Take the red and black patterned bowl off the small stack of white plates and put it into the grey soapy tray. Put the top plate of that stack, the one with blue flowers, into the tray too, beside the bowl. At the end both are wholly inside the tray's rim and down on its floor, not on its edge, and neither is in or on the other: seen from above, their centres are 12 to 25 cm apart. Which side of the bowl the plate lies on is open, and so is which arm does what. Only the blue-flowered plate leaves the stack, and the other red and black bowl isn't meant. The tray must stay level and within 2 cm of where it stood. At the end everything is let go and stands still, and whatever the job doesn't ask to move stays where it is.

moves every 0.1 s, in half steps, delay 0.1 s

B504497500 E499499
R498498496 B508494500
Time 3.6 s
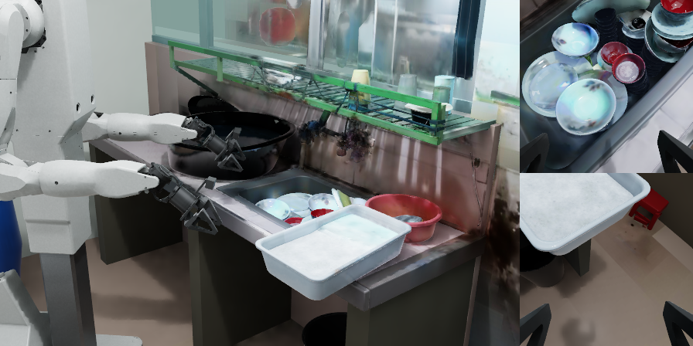C520 R471680623577562485491487401089e322650646 L486683765578562500487517402089e336650775 E500551

R498498496 B512491500
R498500496 B514488500
B516487500
B516487500
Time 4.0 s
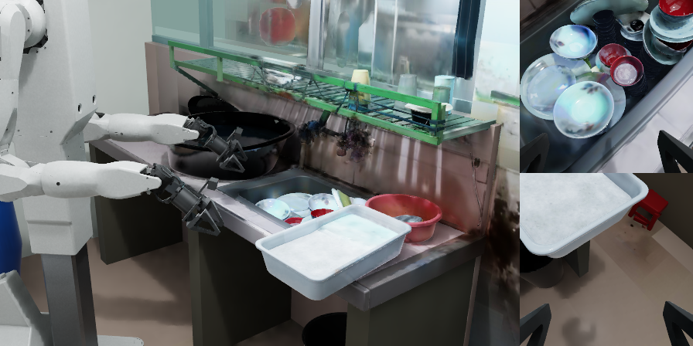C520 R474680620577562485491487401089e324650644 L489683763578562500487517402089e338650772 E500551

B516488500
B516488500
B516488500
B516487500
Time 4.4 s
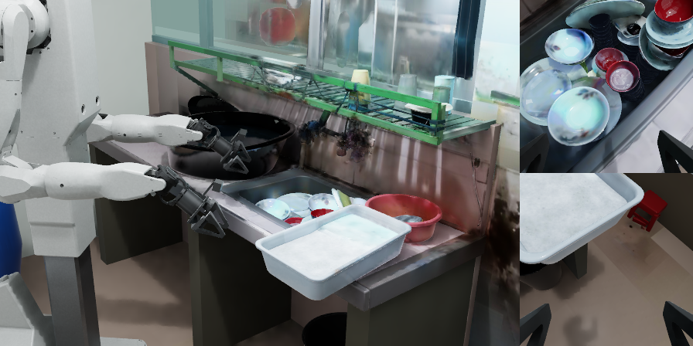C520 R477680617577562485491487401089e328650640 L492683759578562500487517402089e341650769 E500551

B516487500
B516487500
B516487500
B516487500
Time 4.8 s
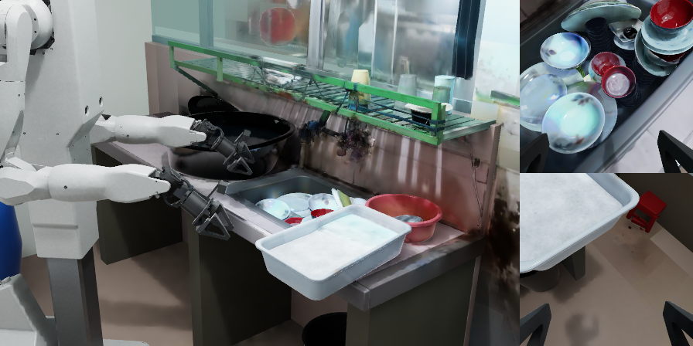C520 R481680614577562485491487401089e331650637 L496683756578562500487517402089e345650766 E500551

B516487500
B516488500
B516488500
B516488500
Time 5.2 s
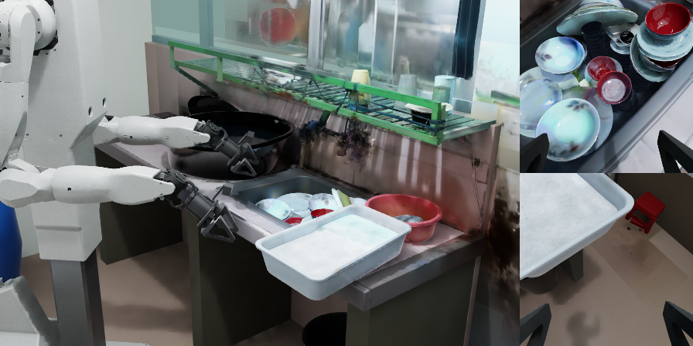C520 R485680610577562485491487401089e335650633 L499683752578562500487517402089e349650762 E500551

B516487500
B516487500
B516487500
B516487500
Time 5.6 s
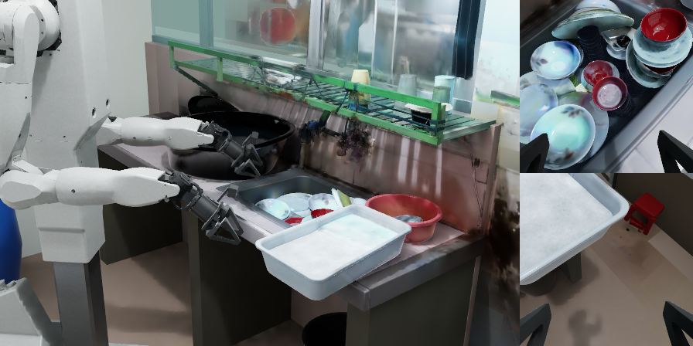C520 R488680607577562485491487401089e339650630 L503683749578562500487517402089e352650759 E500551

B516488500
B516488500
B516488500
B516487500
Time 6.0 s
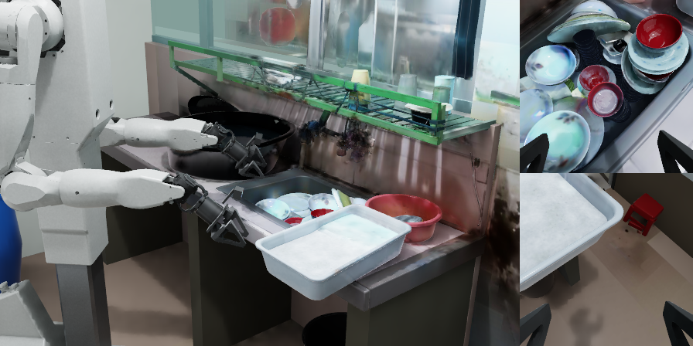C520 R492680603577562485491487401089e342650627 L507683746578562500487517402089e356650755 E500551

B516487500
B516487500
B516487500
B516487500
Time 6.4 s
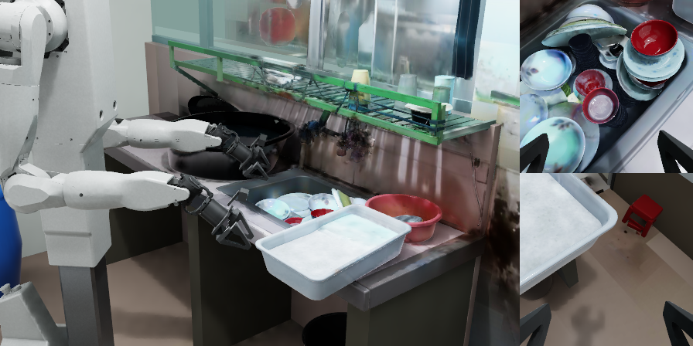C520 R495680600577562485491487401089e346650623 L510683742578562500487517402089e359650752 E500551

B516487500
B516488500
B516488500
B516488500
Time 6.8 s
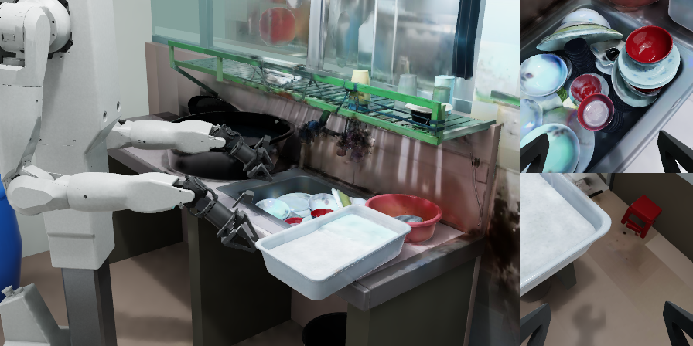C520 R499680597577562485491487401089e349650620 L514683739578562500487517402089e363650748 E500551

B516487500
B516487500
B516487500
B516487500
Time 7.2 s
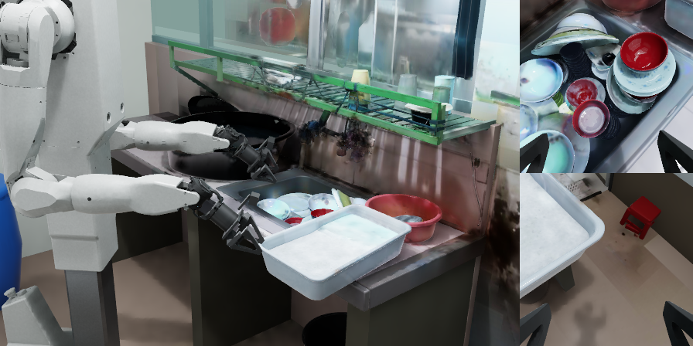C520 R502680593577562485491487401089e353650616 L517683735578562500487517402089e366650745 E500551

B516487500
B516488500
B516488500
B516488500
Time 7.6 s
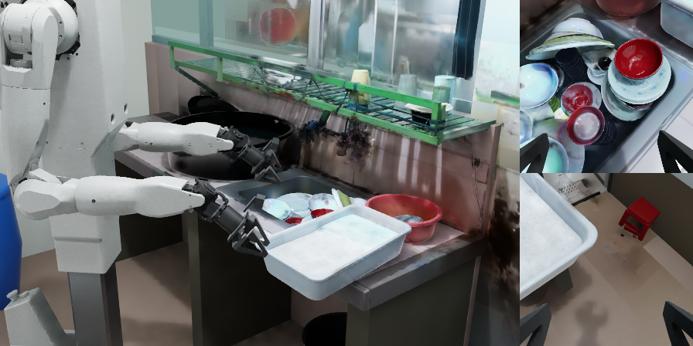C520 R506680590577562485491487401089e356650613 L521683732578562500487517402089e370650742 E500551

B516487500
B516487500
B516487500
B516487500
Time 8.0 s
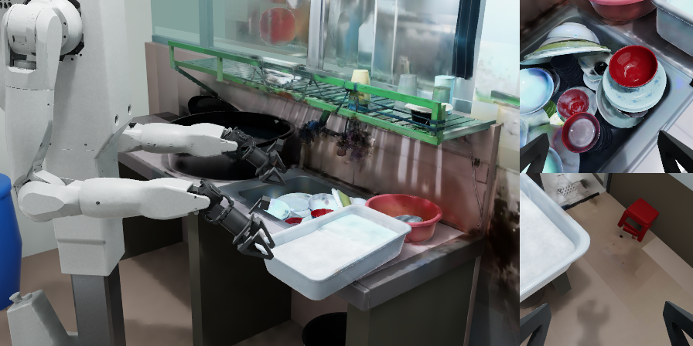C520 R509680586577562485491487401089e360650609 L524683728578562500487517402089e373650738 E500551

B516487500
B516488500
B516488500
B516488500
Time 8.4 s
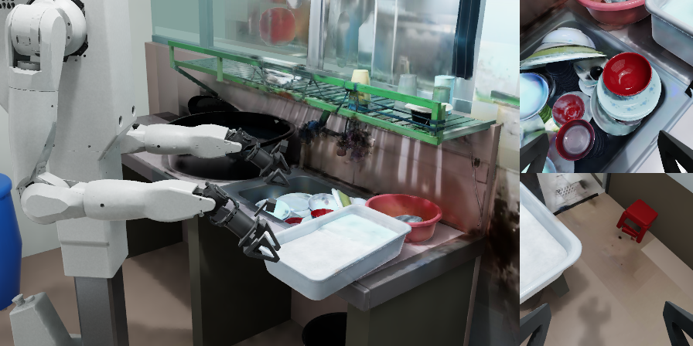C520 R513680583577562485491487401089e363650606 L528683725578562500487517402089e377650735 E500551

B516487500
B516487500
B516487500
B516487500
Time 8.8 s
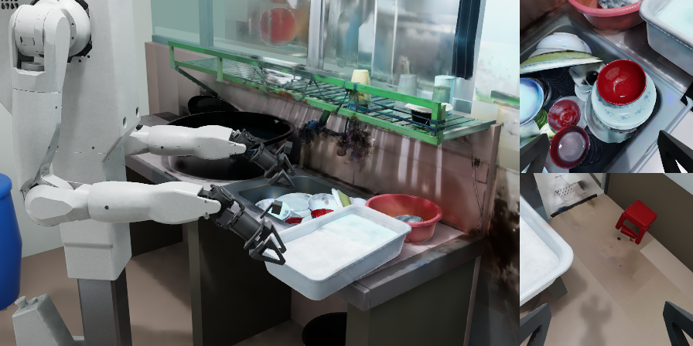C520 R516680579577562485491487401089e367650603 L531683721578562500487517402089e381650731 E500551

B516487500
B516488500
B516488500
B516488500
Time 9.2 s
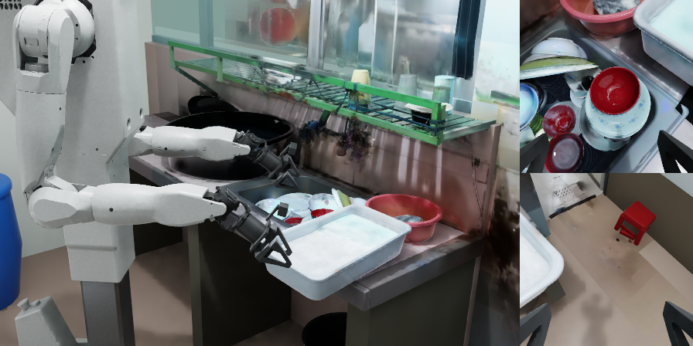C520 R520680576577562485491487401089e370650599 L535683718578562500487517402089e384650728 E500551

B512490500
B508493500
B504496500
hold
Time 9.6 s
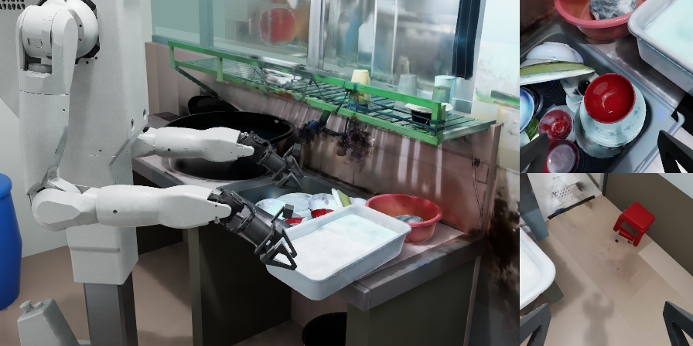C520 R522680574577562485491487401089e373650597 L537683716578562500487517402089e386650726 E500551

hold
hold
L504510498502506504460
L508518495505512508460
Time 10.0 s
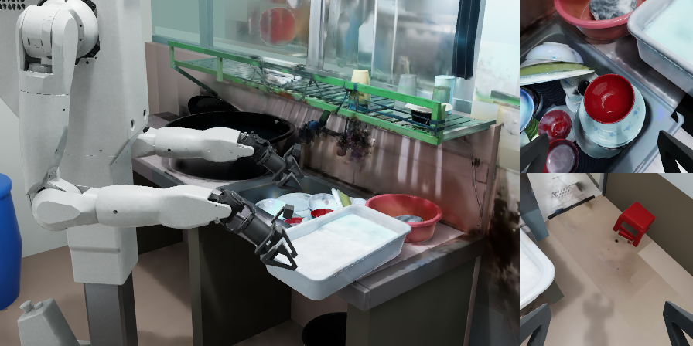C520 R522680574577562485491487401089e373650597 L537684715578563499486516402074e388649727 E500551

L513530494509522511460
L520534500511528513474
L525538503514530515490
L525538507516530514500
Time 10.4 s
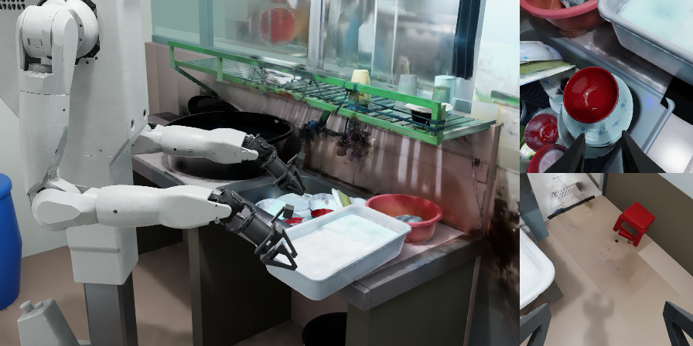C520 R522680574577562485491487401089e373650597 L539692711570571489466519408027e394647736 E500551

L526536501514530515500
L527534503514528515500
L523518509509516509500
L523512509507512505500
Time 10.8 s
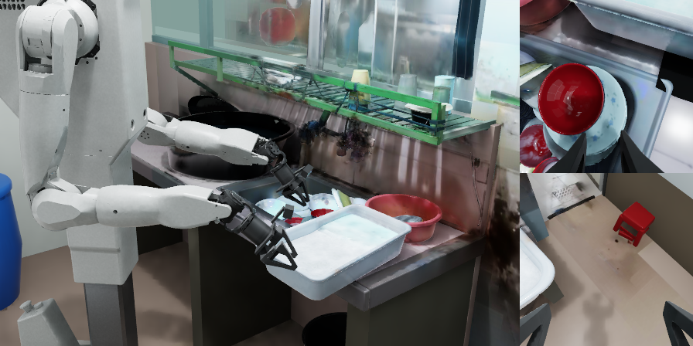C520 R522680574577562485491487401089e373650597 L542700710559579482447521418027e405643746 E500551

L518516502507514505500
L511524495507514507500
L514512502504510504500
L515506504504510504500
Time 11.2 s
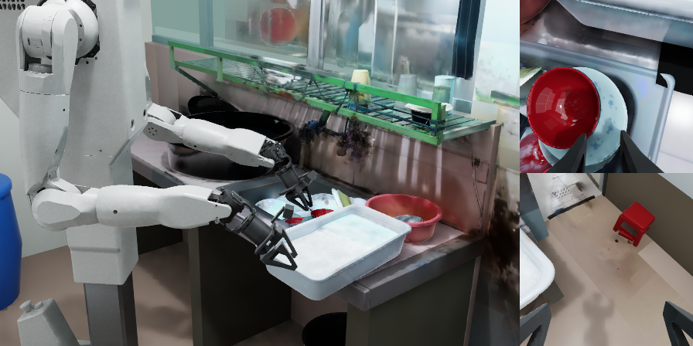C520 R522680574577562485491487401089e373650597 L544703709554581479439521423027e411641748 E500551

L513508505504508504500
L512510503504508504500
L512510501504508504500
L510508501502506502500
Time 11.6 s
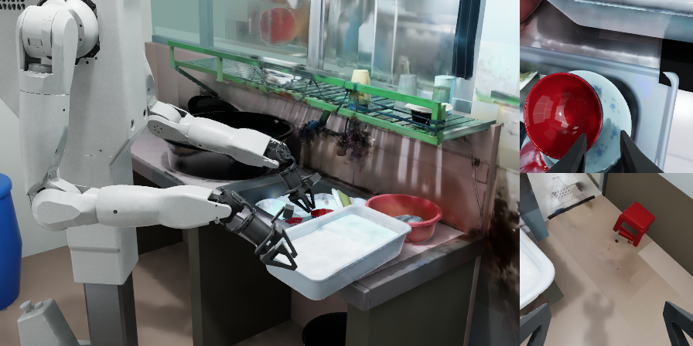C520 R522680574577562485491487401089e373650597 L546706708550584478434521428027e415640749 E500551

L509500505
L504500504
hold
hold
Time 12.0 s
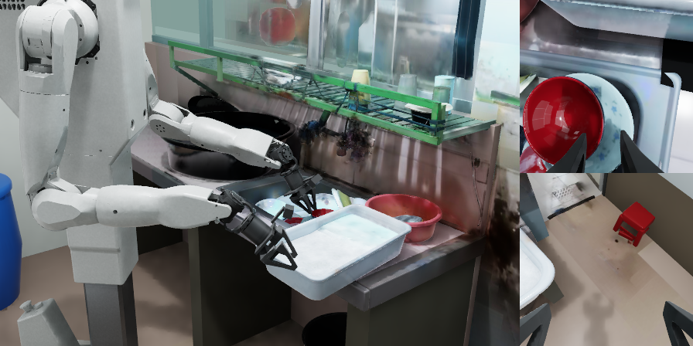C520 R522680574577562485491487401089e373650597 L547706709550584478433521428027e417639749 E500551

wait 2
L506508499
L510516497498500500500
L513520494
L513518492496500498500
L513514487
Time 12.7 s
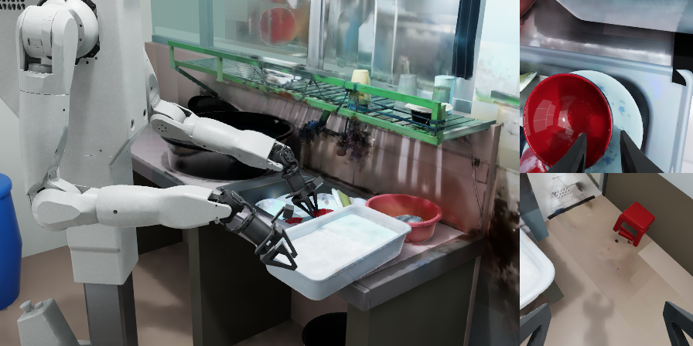C520 R522680574577562485491487401089e373650597 L549709710551583478433521428027e419639748 E500551

L509514489
L505510493
L507508491
L507512491
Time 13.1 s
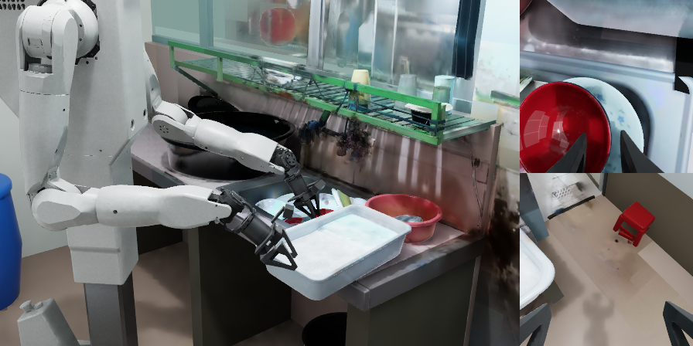C520 R522680574577562485491487401089e373650597 L550712709551583477433521428027e420639746 E500551

L509514491
L505508493
L504502496500500500472
L502500496500500500472
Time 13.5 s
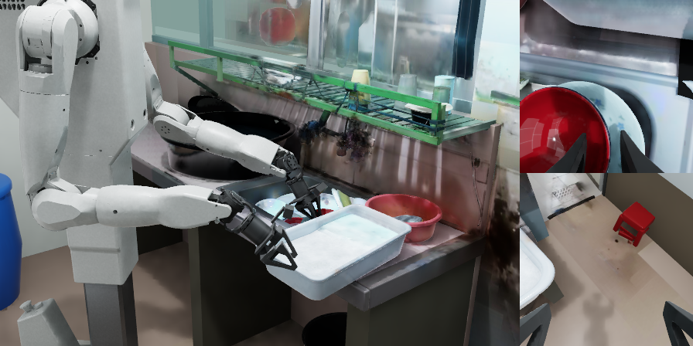C520 R522680574577562485491487401089e373650597 L551713708550583477433520428013e422639745 E500551

L502500496500500500486
L500500498500500500495
L500500496500500500495
L500500496498500500495
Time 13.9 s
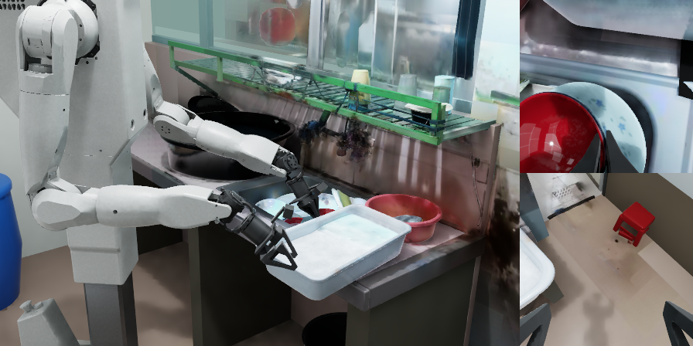C520 R522680574577562485491487401089e373650597 L551713708550583476433520428005e422639745 E500551

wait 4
L500490500
L500482500
L500454500
L502432500
L506410499
L512400501
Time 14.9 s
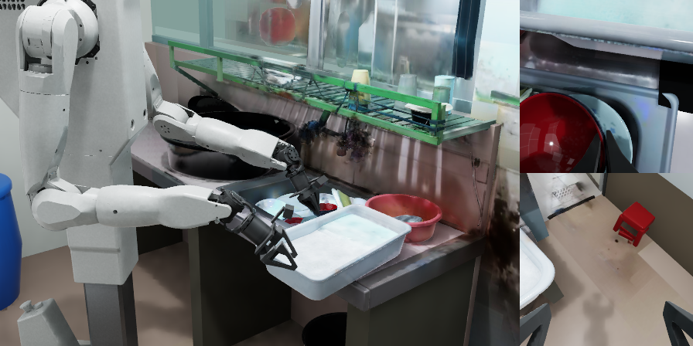C520 R522680574577562485491487401089e373650597 L551702705550583476433519429005e422638747 E500551

L513406492
L512420485
L515440488
L511458495
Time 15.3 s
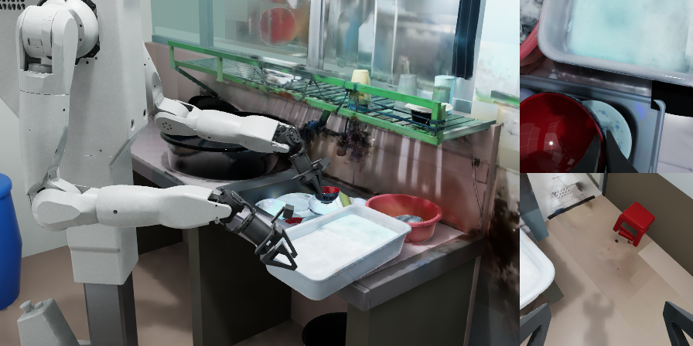C520 R522680574577562485491487401089e373650597 L553687702550583475433519428005e423637750 E500551

L506480501
L501492506
L501496506
L501498506
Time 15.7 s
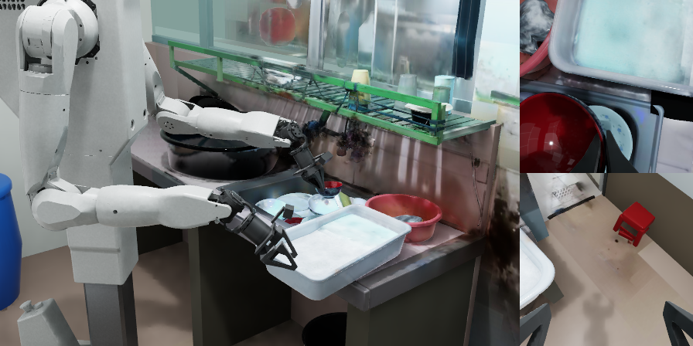C520 R522680574577562485491487401089e373650597 L554684702550583476433520428005e424636750 E500551

L500498504
L500498504
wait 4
L505500489
L510500481
L523498457
L531498436
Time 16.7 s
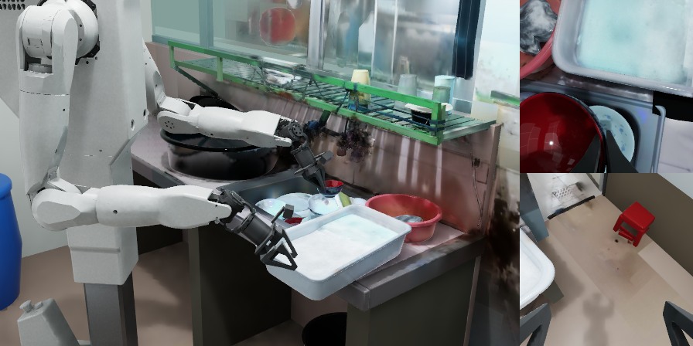C520 R522680574577562485491487401089e373650597 L556684701550583477434520428005e426636748 E500551

L524498441
L523496439
L529500438
L535500438
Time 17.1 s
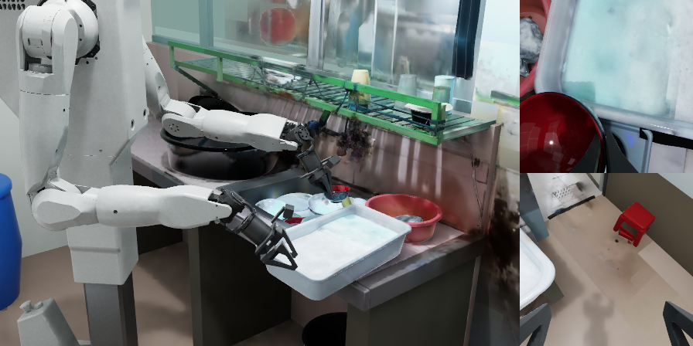C520 R522680574577562485491487401089e373650597 L560685689550583476433520428005e431636740 E500551

L536496428
L533498420
L532500426e530496428
L531516432e526496427
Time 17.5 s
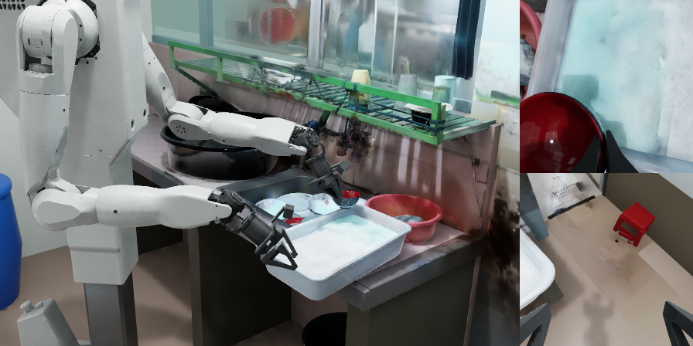C520 R522680574577562485491487401089e373650597 L567685677550583477433520428005e438635729 E500551

L527532431
L523536439
L517548458
L513558472
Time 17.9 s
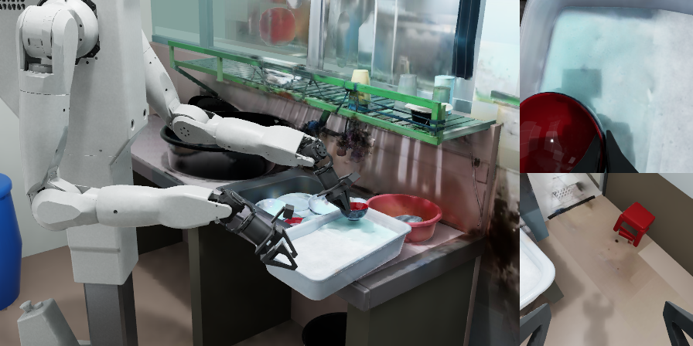C520 R522680574577562485491487401089e373650597 L572692667551583476434520428005e442634718 E500551

L506564481
L501542488
L501532490
L505526491
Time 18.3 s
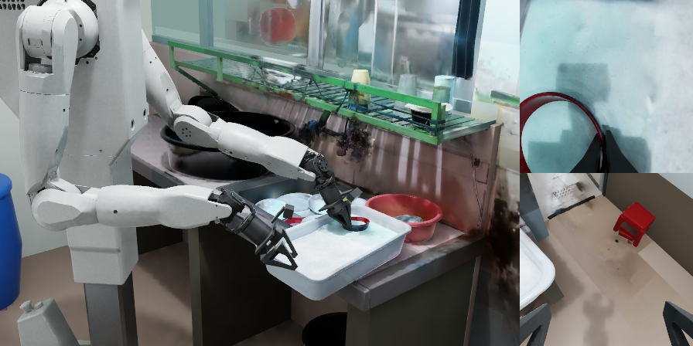C520 R522680574577562485491487401089e373650597 L572702665550583476433519428005e444633713 E500551

L503530494
L499528494
L501522494
L503516494
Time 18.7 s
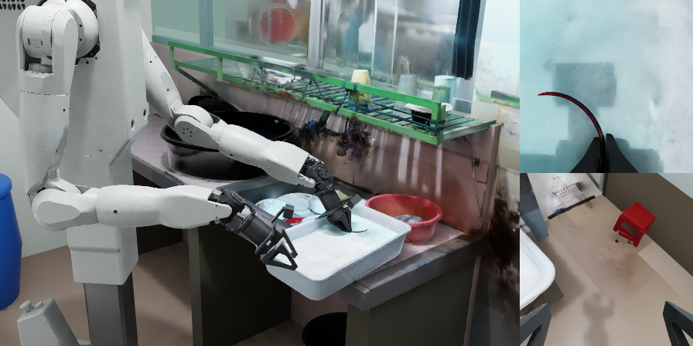C520 R522680574577562485491487401089e373650597 L572708665550583476433519428005e445632711 E500551

L503506492
L501506492
L501510494
L501514494
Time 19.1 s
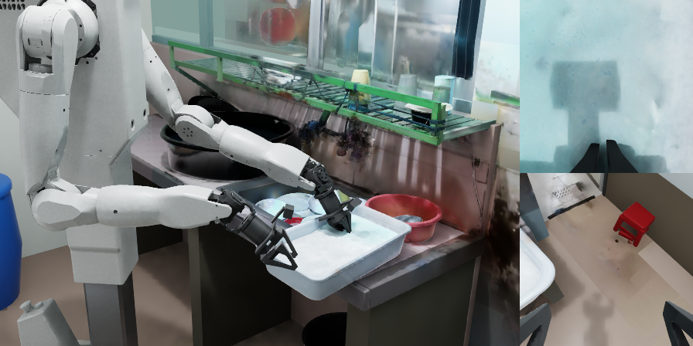C520 R522680574577562485491487401089e373650597 L572710665550583476433520428005e446632709 E500551

L501514494
L501506494
L501500494
L500502496
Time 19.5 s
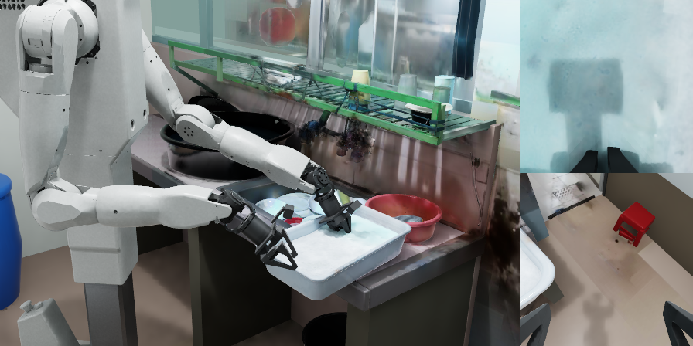C520 R522680574577562485491487401089e373650597 L572711665550583476433520428005e446631709 E500551

L499502494
L499500494
L500500496
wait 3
L500502500500500500519
L500502500502500500519
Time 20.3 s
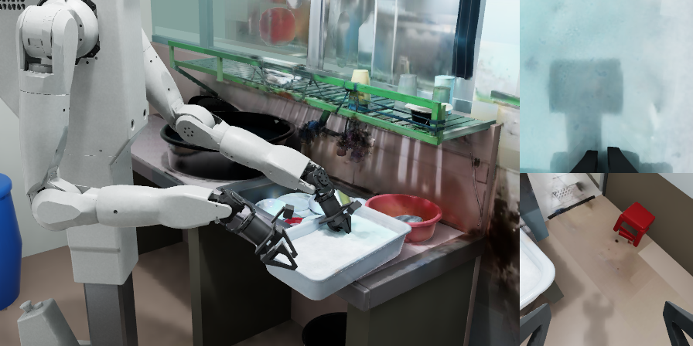C520 R522680574577562485491487401089e373650597 L572711664550583476433520428008e446631708 E500551

L500500500500500500515
hold
hold
hold
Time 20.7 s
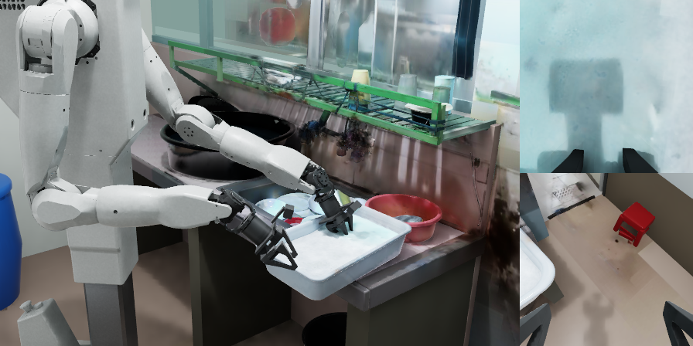C520 R522680574577562485491487401089e373650597 L572711664550583476433520428022e446632709 E500551

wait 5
L498488500502500498500
L496476500
L492442497504504496500
L485424506508504495500
L471414525511506491500
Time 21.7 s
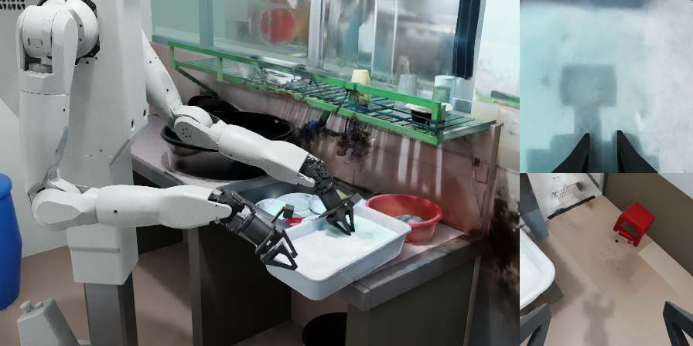C520 R522680574577562485491487401089e373650597 L571700662552582477433523430022e443634713 E500551

L458412537515510488500
L450448554519512488492
L449480568519512488492
L448498572519510488495
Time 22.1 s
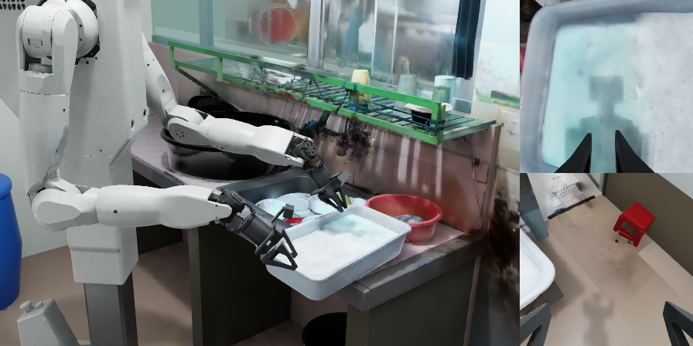C520 R522680574577562485491487401089e373650597 L564685669559579481431537438014e435637727 E500551

L463506548513506494500e458514543
L465508544511506493500e458512537
L456506541513510491500
L451498552517514486500
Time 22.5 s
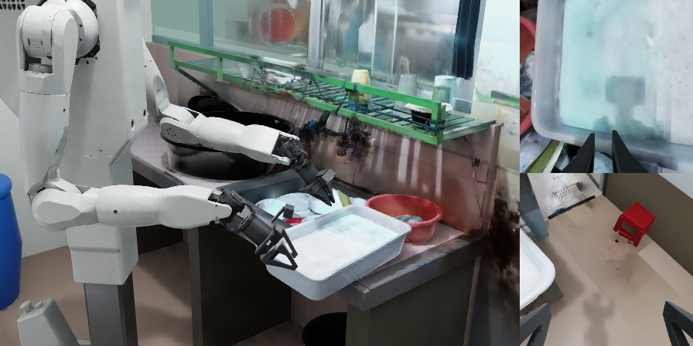C520 R522680574577562485491487401089e373650597 L557684677563576484430547446014e427639738 E500551

L465510552513506493500
L466514554513506493500
L460504555515510488500
L452496558517512486500e440498557
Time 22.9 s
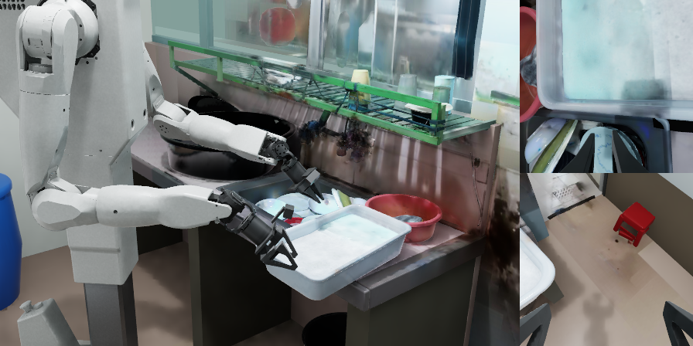C520 R522680574577562485491487401089e373650597 L550685687568572487431557455014e419639748 E500551

L465510550513506493500e453502533
L461526545511506495500
L459518549515512490500
L458512553517514486500
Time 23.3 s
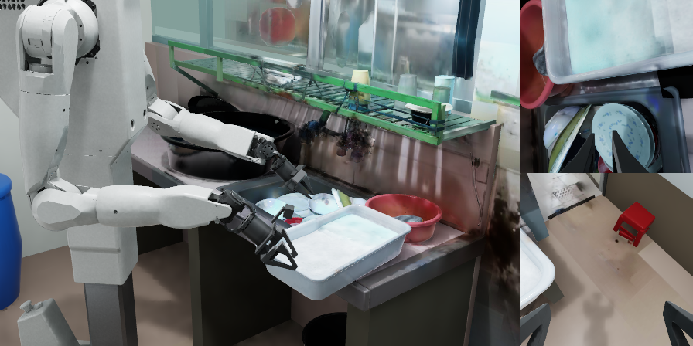C520 R522680574577562485491487401089e373650597 L543686696573568490433566466014e410638757 E500551

L457534567521512488500
L459550563521512488500
L464550552519512490500e457492531
L471560545517510492500e468498516
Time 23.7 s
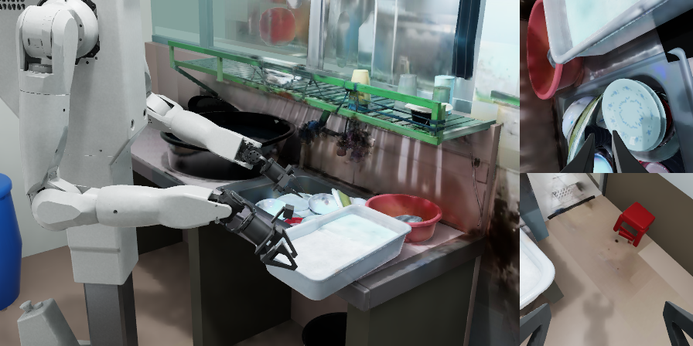C520 R522680574577562485491487401089e373650597 L537692707579561492438576481014e403635765 E500551

L478570539515510490500
L484570538515508490500
L487548526510506495500
L490542517508504497500
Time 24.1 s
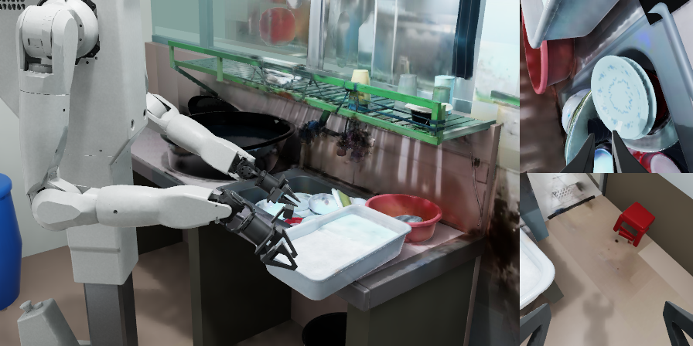C520 R522680574577562485491487401089e373650597 L534704714582557493443581491014e399635766 E500551

L497538512508504495500
L497542512508504497500
L501534508506504497500
L502524500
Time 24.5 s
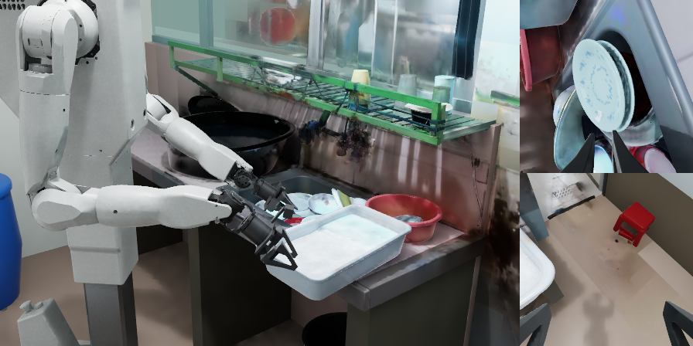C520 R522680574577562485491487401089e373650597 L533711718583555494445583498014e399636766 E500551

L502518500502502498500
L502510500
L500510500502502498500
L502512500
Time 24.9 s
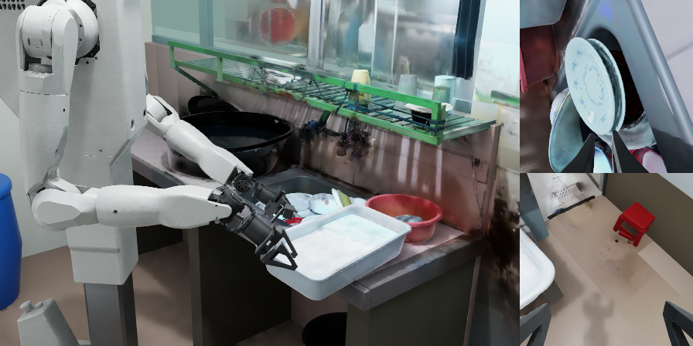C520 R522680574577562485491487401089e373650597 L533713718584554494446584499014e399636765 E500551

L500516500502502498500
L500518498
L500512498502502498500
L502504498
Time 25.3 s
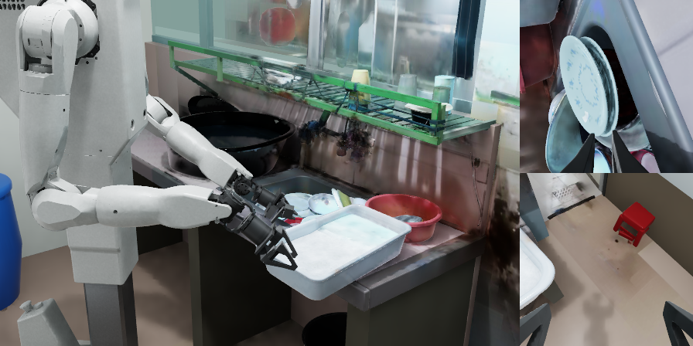C520 R522680574577562485491487401089e373650597 L533716719585553494447585500014e400637764 E500551

hold
hold
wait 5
L508506495498500500500
L517512494494500501500
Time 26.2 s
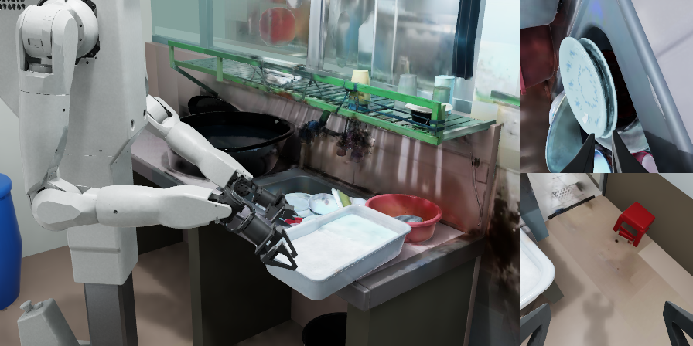C520 R522680574577562485491487401089e373650597 L534716719585553493447585501014e401637763 E500551

L521512494
L522508496
L518506498
L514506498
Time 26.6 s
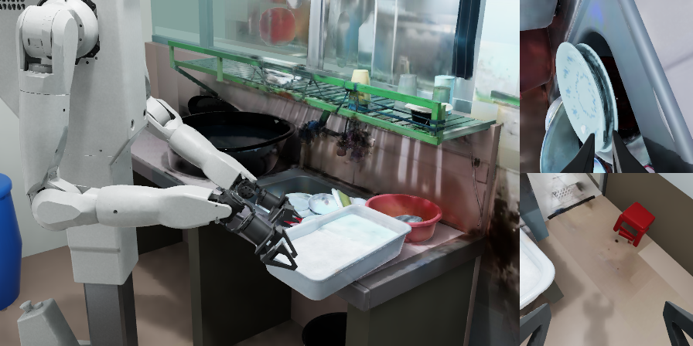C520 R522680574577562485491487401089e373650597 L538718718585553492447585499014e403638760 E500551

L512506497
L514506496
L514504498
L510502499
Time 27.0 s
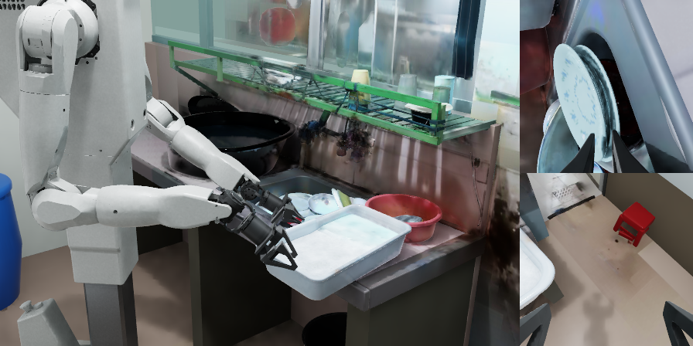C520 R522680574577562485491487401089e373650597 L540720717585553492447585499014e405638758 E500551

hold
hold
hold
hold
L500500500498500500486
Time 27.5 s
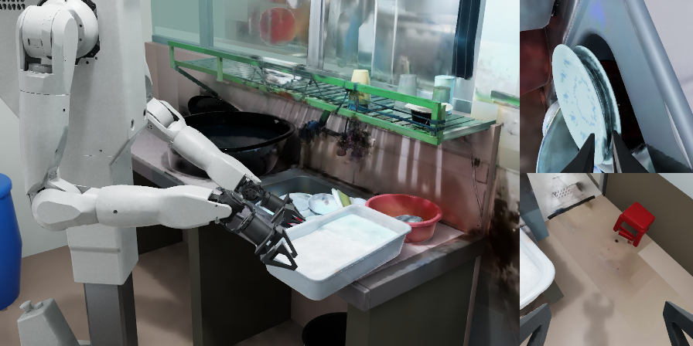C520 R522680574577562485491487401089e373650597 L540720717585553492447585499014e406639758 E500551

L500498502498500500486
hold
hold
hold
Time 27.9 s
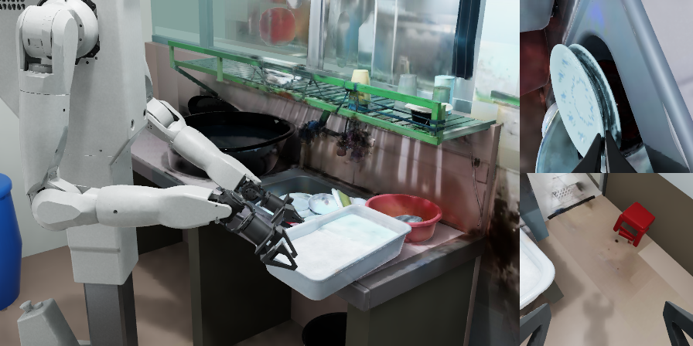C520 R522680574577562485491487401089e373650597 L540720717584553491447585499003e406639758 E500551

L500490500
L500478500
L500444496
L502418502
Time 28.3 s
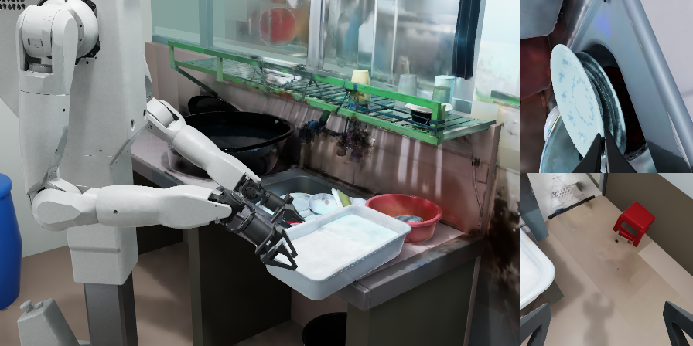C520 R522680574577562485491487401089e373650597 L540716714584554490446584498003e405638760 E500551

L504398498
L505390489
L504396477
L505404473
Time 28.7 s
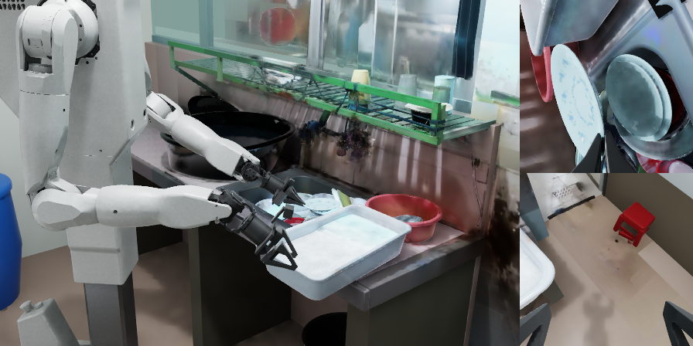C520 R522680574577562485491487401089e373650597 L540696712584554491446584498003e404634767 E500551

L504434481
L507454489
L506474499
L504488502
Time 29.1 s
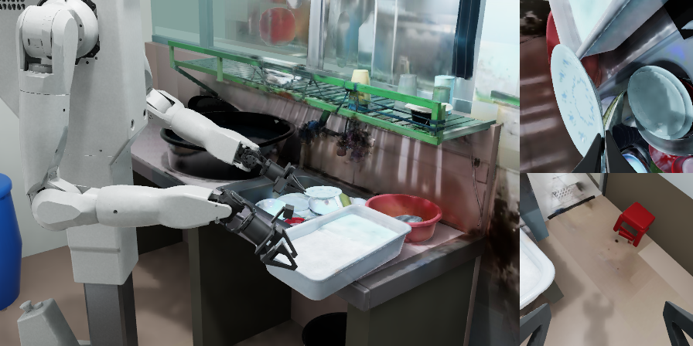C520 R522680574577562485491487401089e373650597 L540688709584554490446584498003e405632770 E500551

L504494504
L504494504
L504494504
L504494504
L502494504
L502496504
hold
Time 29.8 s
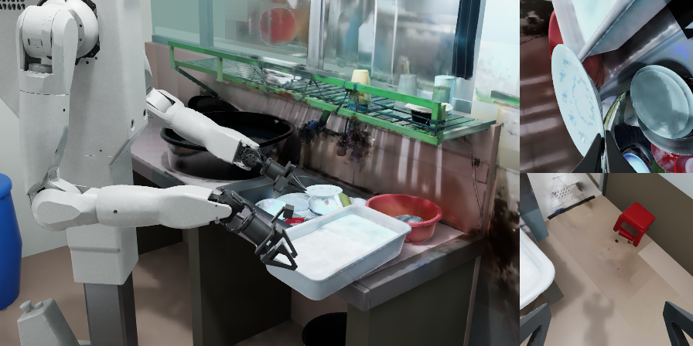C520 R522680574577562485491487401089e373650597 L540687709584553491446584498003e405632770 E500551

hold
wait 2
L500500486
L503500475500500502497
L506500449500500504497
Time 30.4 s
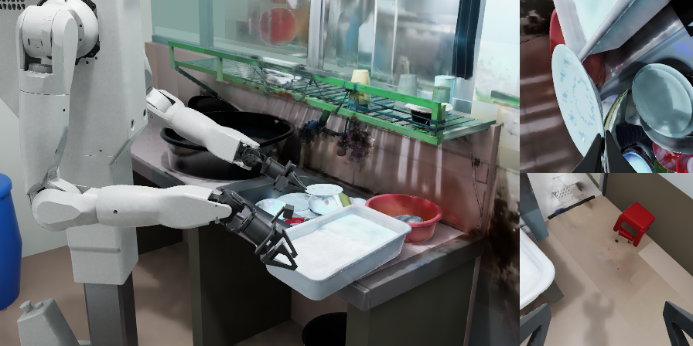C520 R522680574577562485491487401089e373650597 L541686709584554492446584499003e406633769 E500551

L508498427501500506497
L504500429
L506498431498500504497
L506502431501500506497
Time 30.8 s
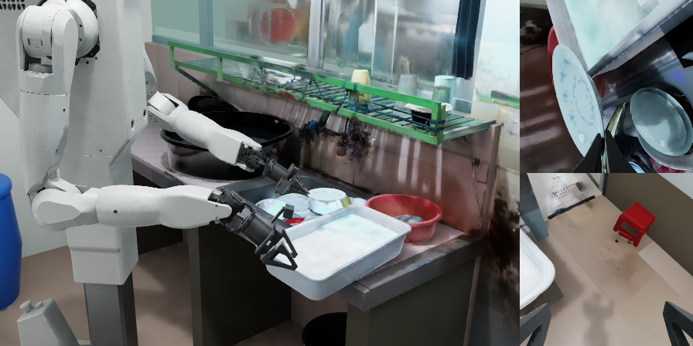C520 R522680574577562485491487401089e373650597 L542686696582557492443582499003e411635763 E500551

L512498422501500506497
L513494418501500506497
L511494414501500506497
L509496415501500506497e523520433
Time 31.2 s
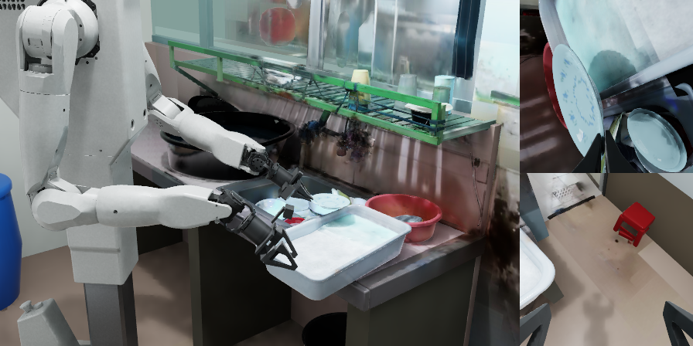C520 R522680574577562485491487401089e373650597 L544686683579561494439579501003e417637754 E500551

L511498418501500506497e520520429
L505502415499500506497
L507498417499500506497
L509498419501500506497
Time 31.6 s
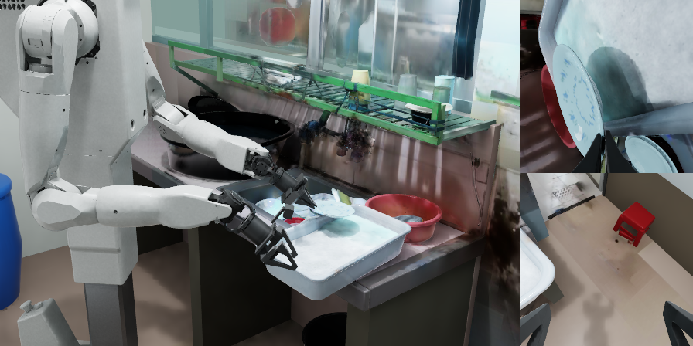C520 R522680574577562485491487401089e373650597 L545686669576564495436577501003e422640742 E500551

L511498416501500506497e520512421
L509500417501502506497e515512416
L502516411499502508497
L503532419499500508497
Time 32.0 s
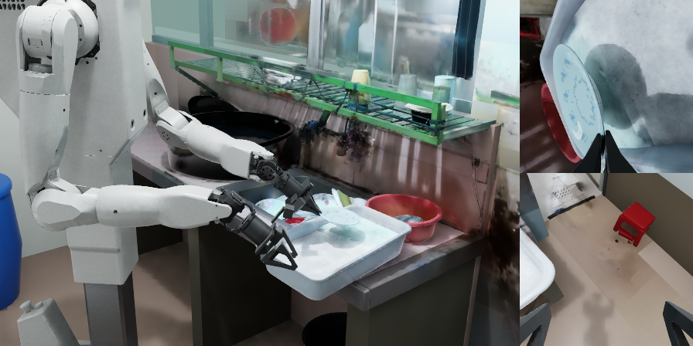C520 R522680574577562485491487401089e373650597 L547687654573568495432574502003e426641729 E500551

L506534427501500508497
L504548443501500506497
L501562458501500506497e490506427
L494570466501500508497e484508429
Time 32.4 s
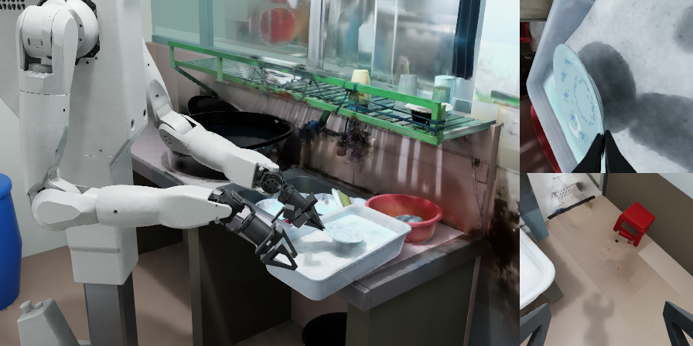C520 R522680574577562485491487401089e373650597 L550695644571570496430571503003e428641717 E500551

L489550477501500506497
L486546479
L491542489500502504497
L489548493501500506497
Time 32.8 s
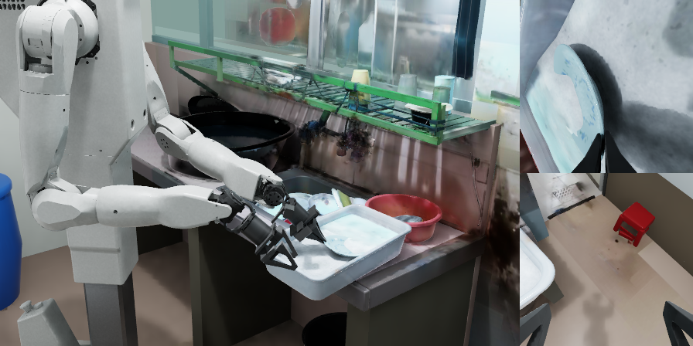C520 R522680574577562485491487401089e373650597 L549704642570572497428570504003e427642709 E500551

L493536493e491502473
L497526490e491502475
L493522487
L491518489
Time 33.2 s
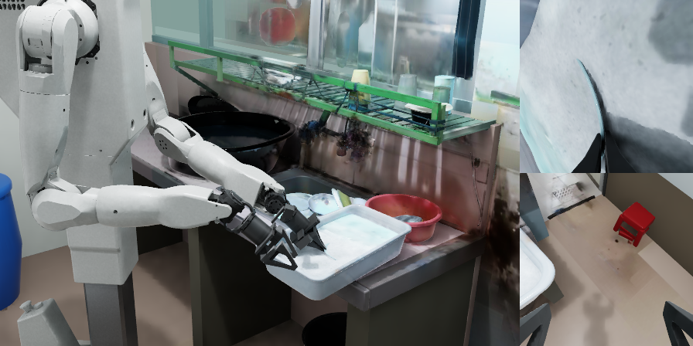C520 R522680574577562485491487401089e373650597 L550709643569572498428569503003e427642706 E500551

L491518491
L491520493498502504497
L491522491
L493520493
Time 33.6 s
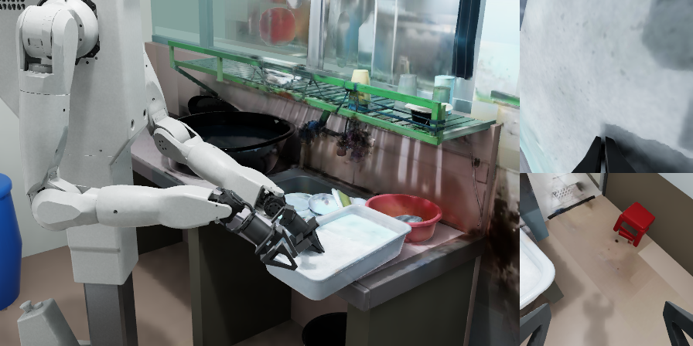C520 R522680574577562485491487401089e373650597 L548712643568574497427568504003e427642705 E500551

L497512492
L495506492
L493506493
L493506495
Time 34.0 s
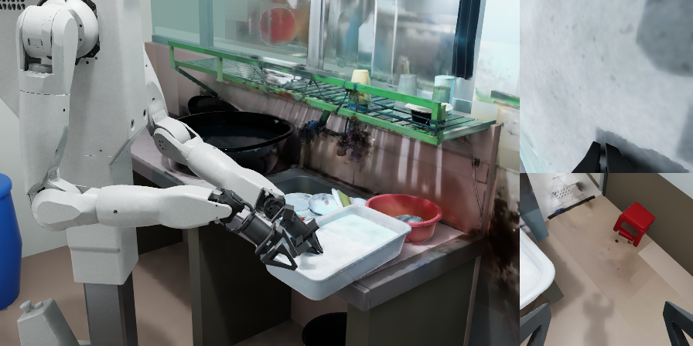C520 R522680574577562485491487401089e373650597 L549713642568573497427568504003e427642704 E500551

L493506495
L493506495
L493506495
L495504494
L496504496
L498504498
L498504500
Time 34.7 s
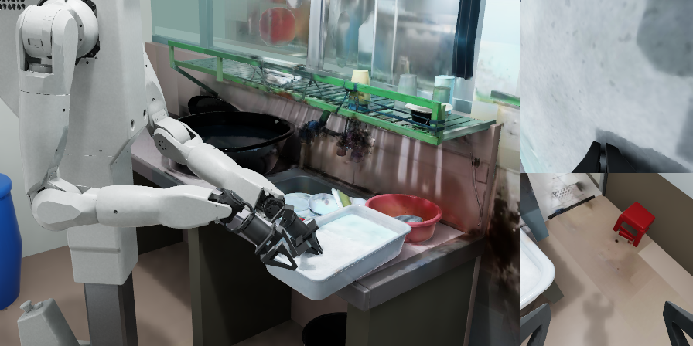C520 R522680574577562485491487401089e373650597 L549713641568573496427568504003e427642704 E500551

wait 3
L498502500500500500540
L498502502500500500540
L502498502502500498531
L504496500502500498510
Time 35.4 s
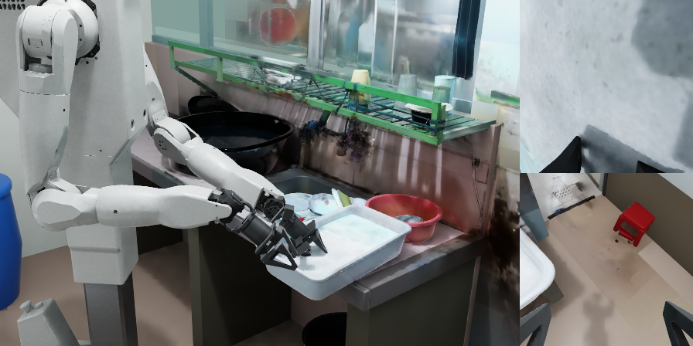C520 R522680574577562485491487401089e373650597 L548714641567574496426567504042e427642704 E500551

L504496502
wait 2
L492490501
L484482502
L470456499
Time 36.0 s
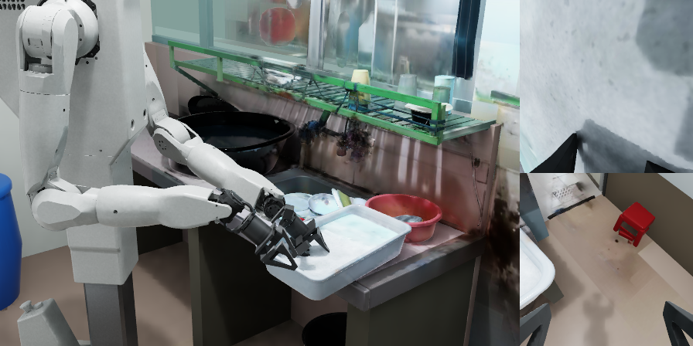C520 R522680574577562485491487401089e373650597 L548710640568573496427568503042e426642706 E500551

L454444507
L461420512
L471404511
L481402508500500498540e481508526
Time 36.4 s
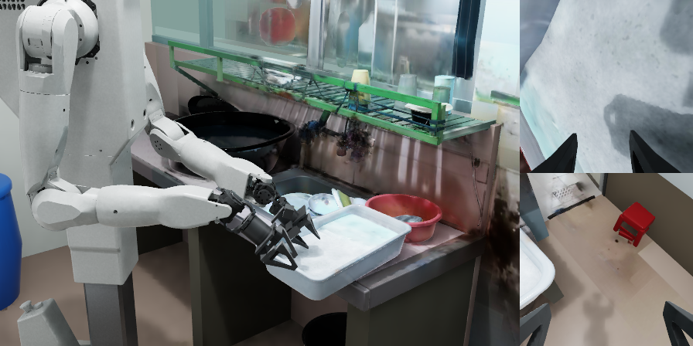C520 R522680574577562485491487401089e373650597 L539697641566575497425566504042e422644712 E500551

L487404506500500496540e481508510
L484440502498498500532
L477468490498502502513
L490490499500502500505e485506492
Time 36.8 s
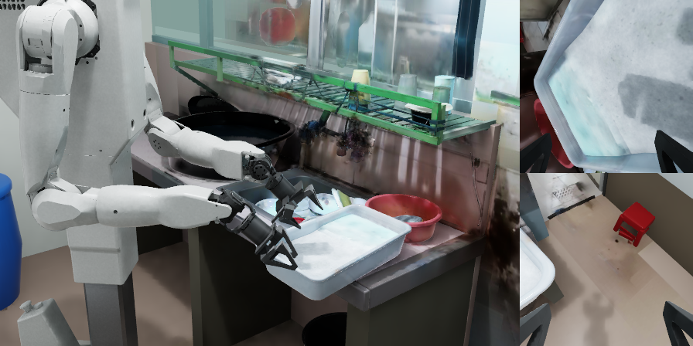C520 R522680574577562485491487401089e373650597 L537682641568574497426568503088e420645716 E500551

L496498502e485506488
L494506501
L493504495
L495502494
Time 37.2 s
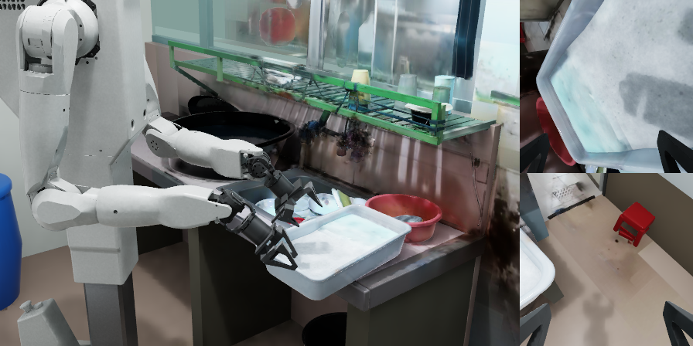C520 R522680574577562485491487401089e373650597 L538681643569573497428569504088e418645715 E500551

L498502496
hold
hold
hold
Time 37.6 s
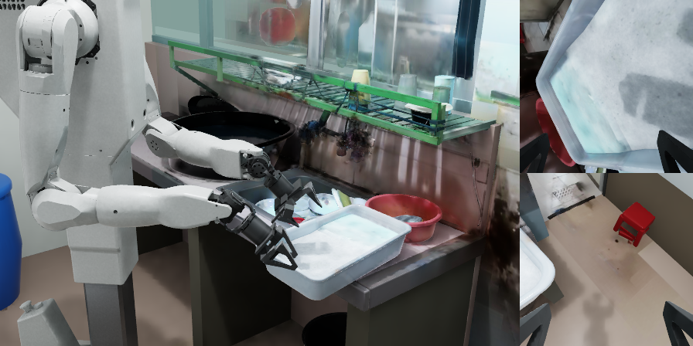C520 R522680574577562485491487401089e373650597 L537681642569573497427569504088e418645715 E500551

hold
hold
hold
hold
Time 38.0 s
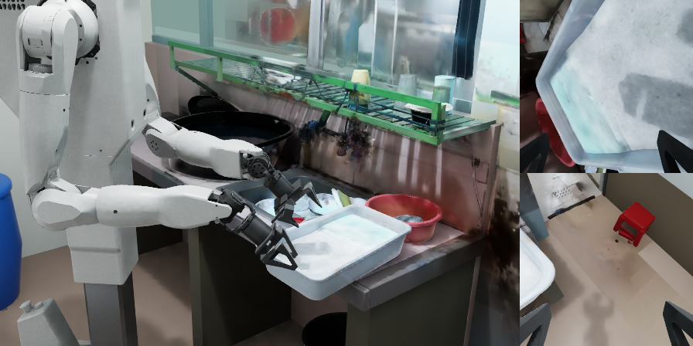C520 R522680574577562485491487401089e373650597 L537681642568573497427569504088e418645715 E500551

hold
hold
hold
hold
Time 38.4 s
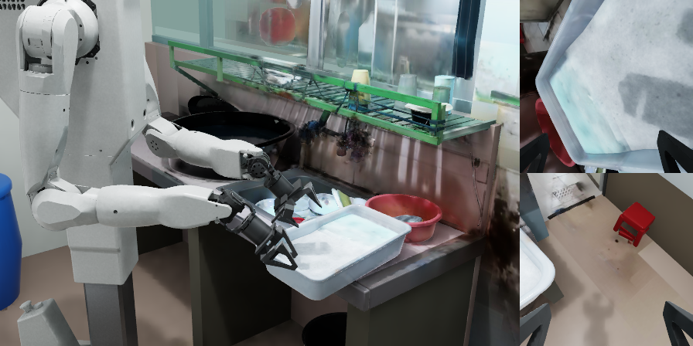C520 R522680574577562485491487401089e373650597 L537681642568573497427568504088e418645715 E500551

done
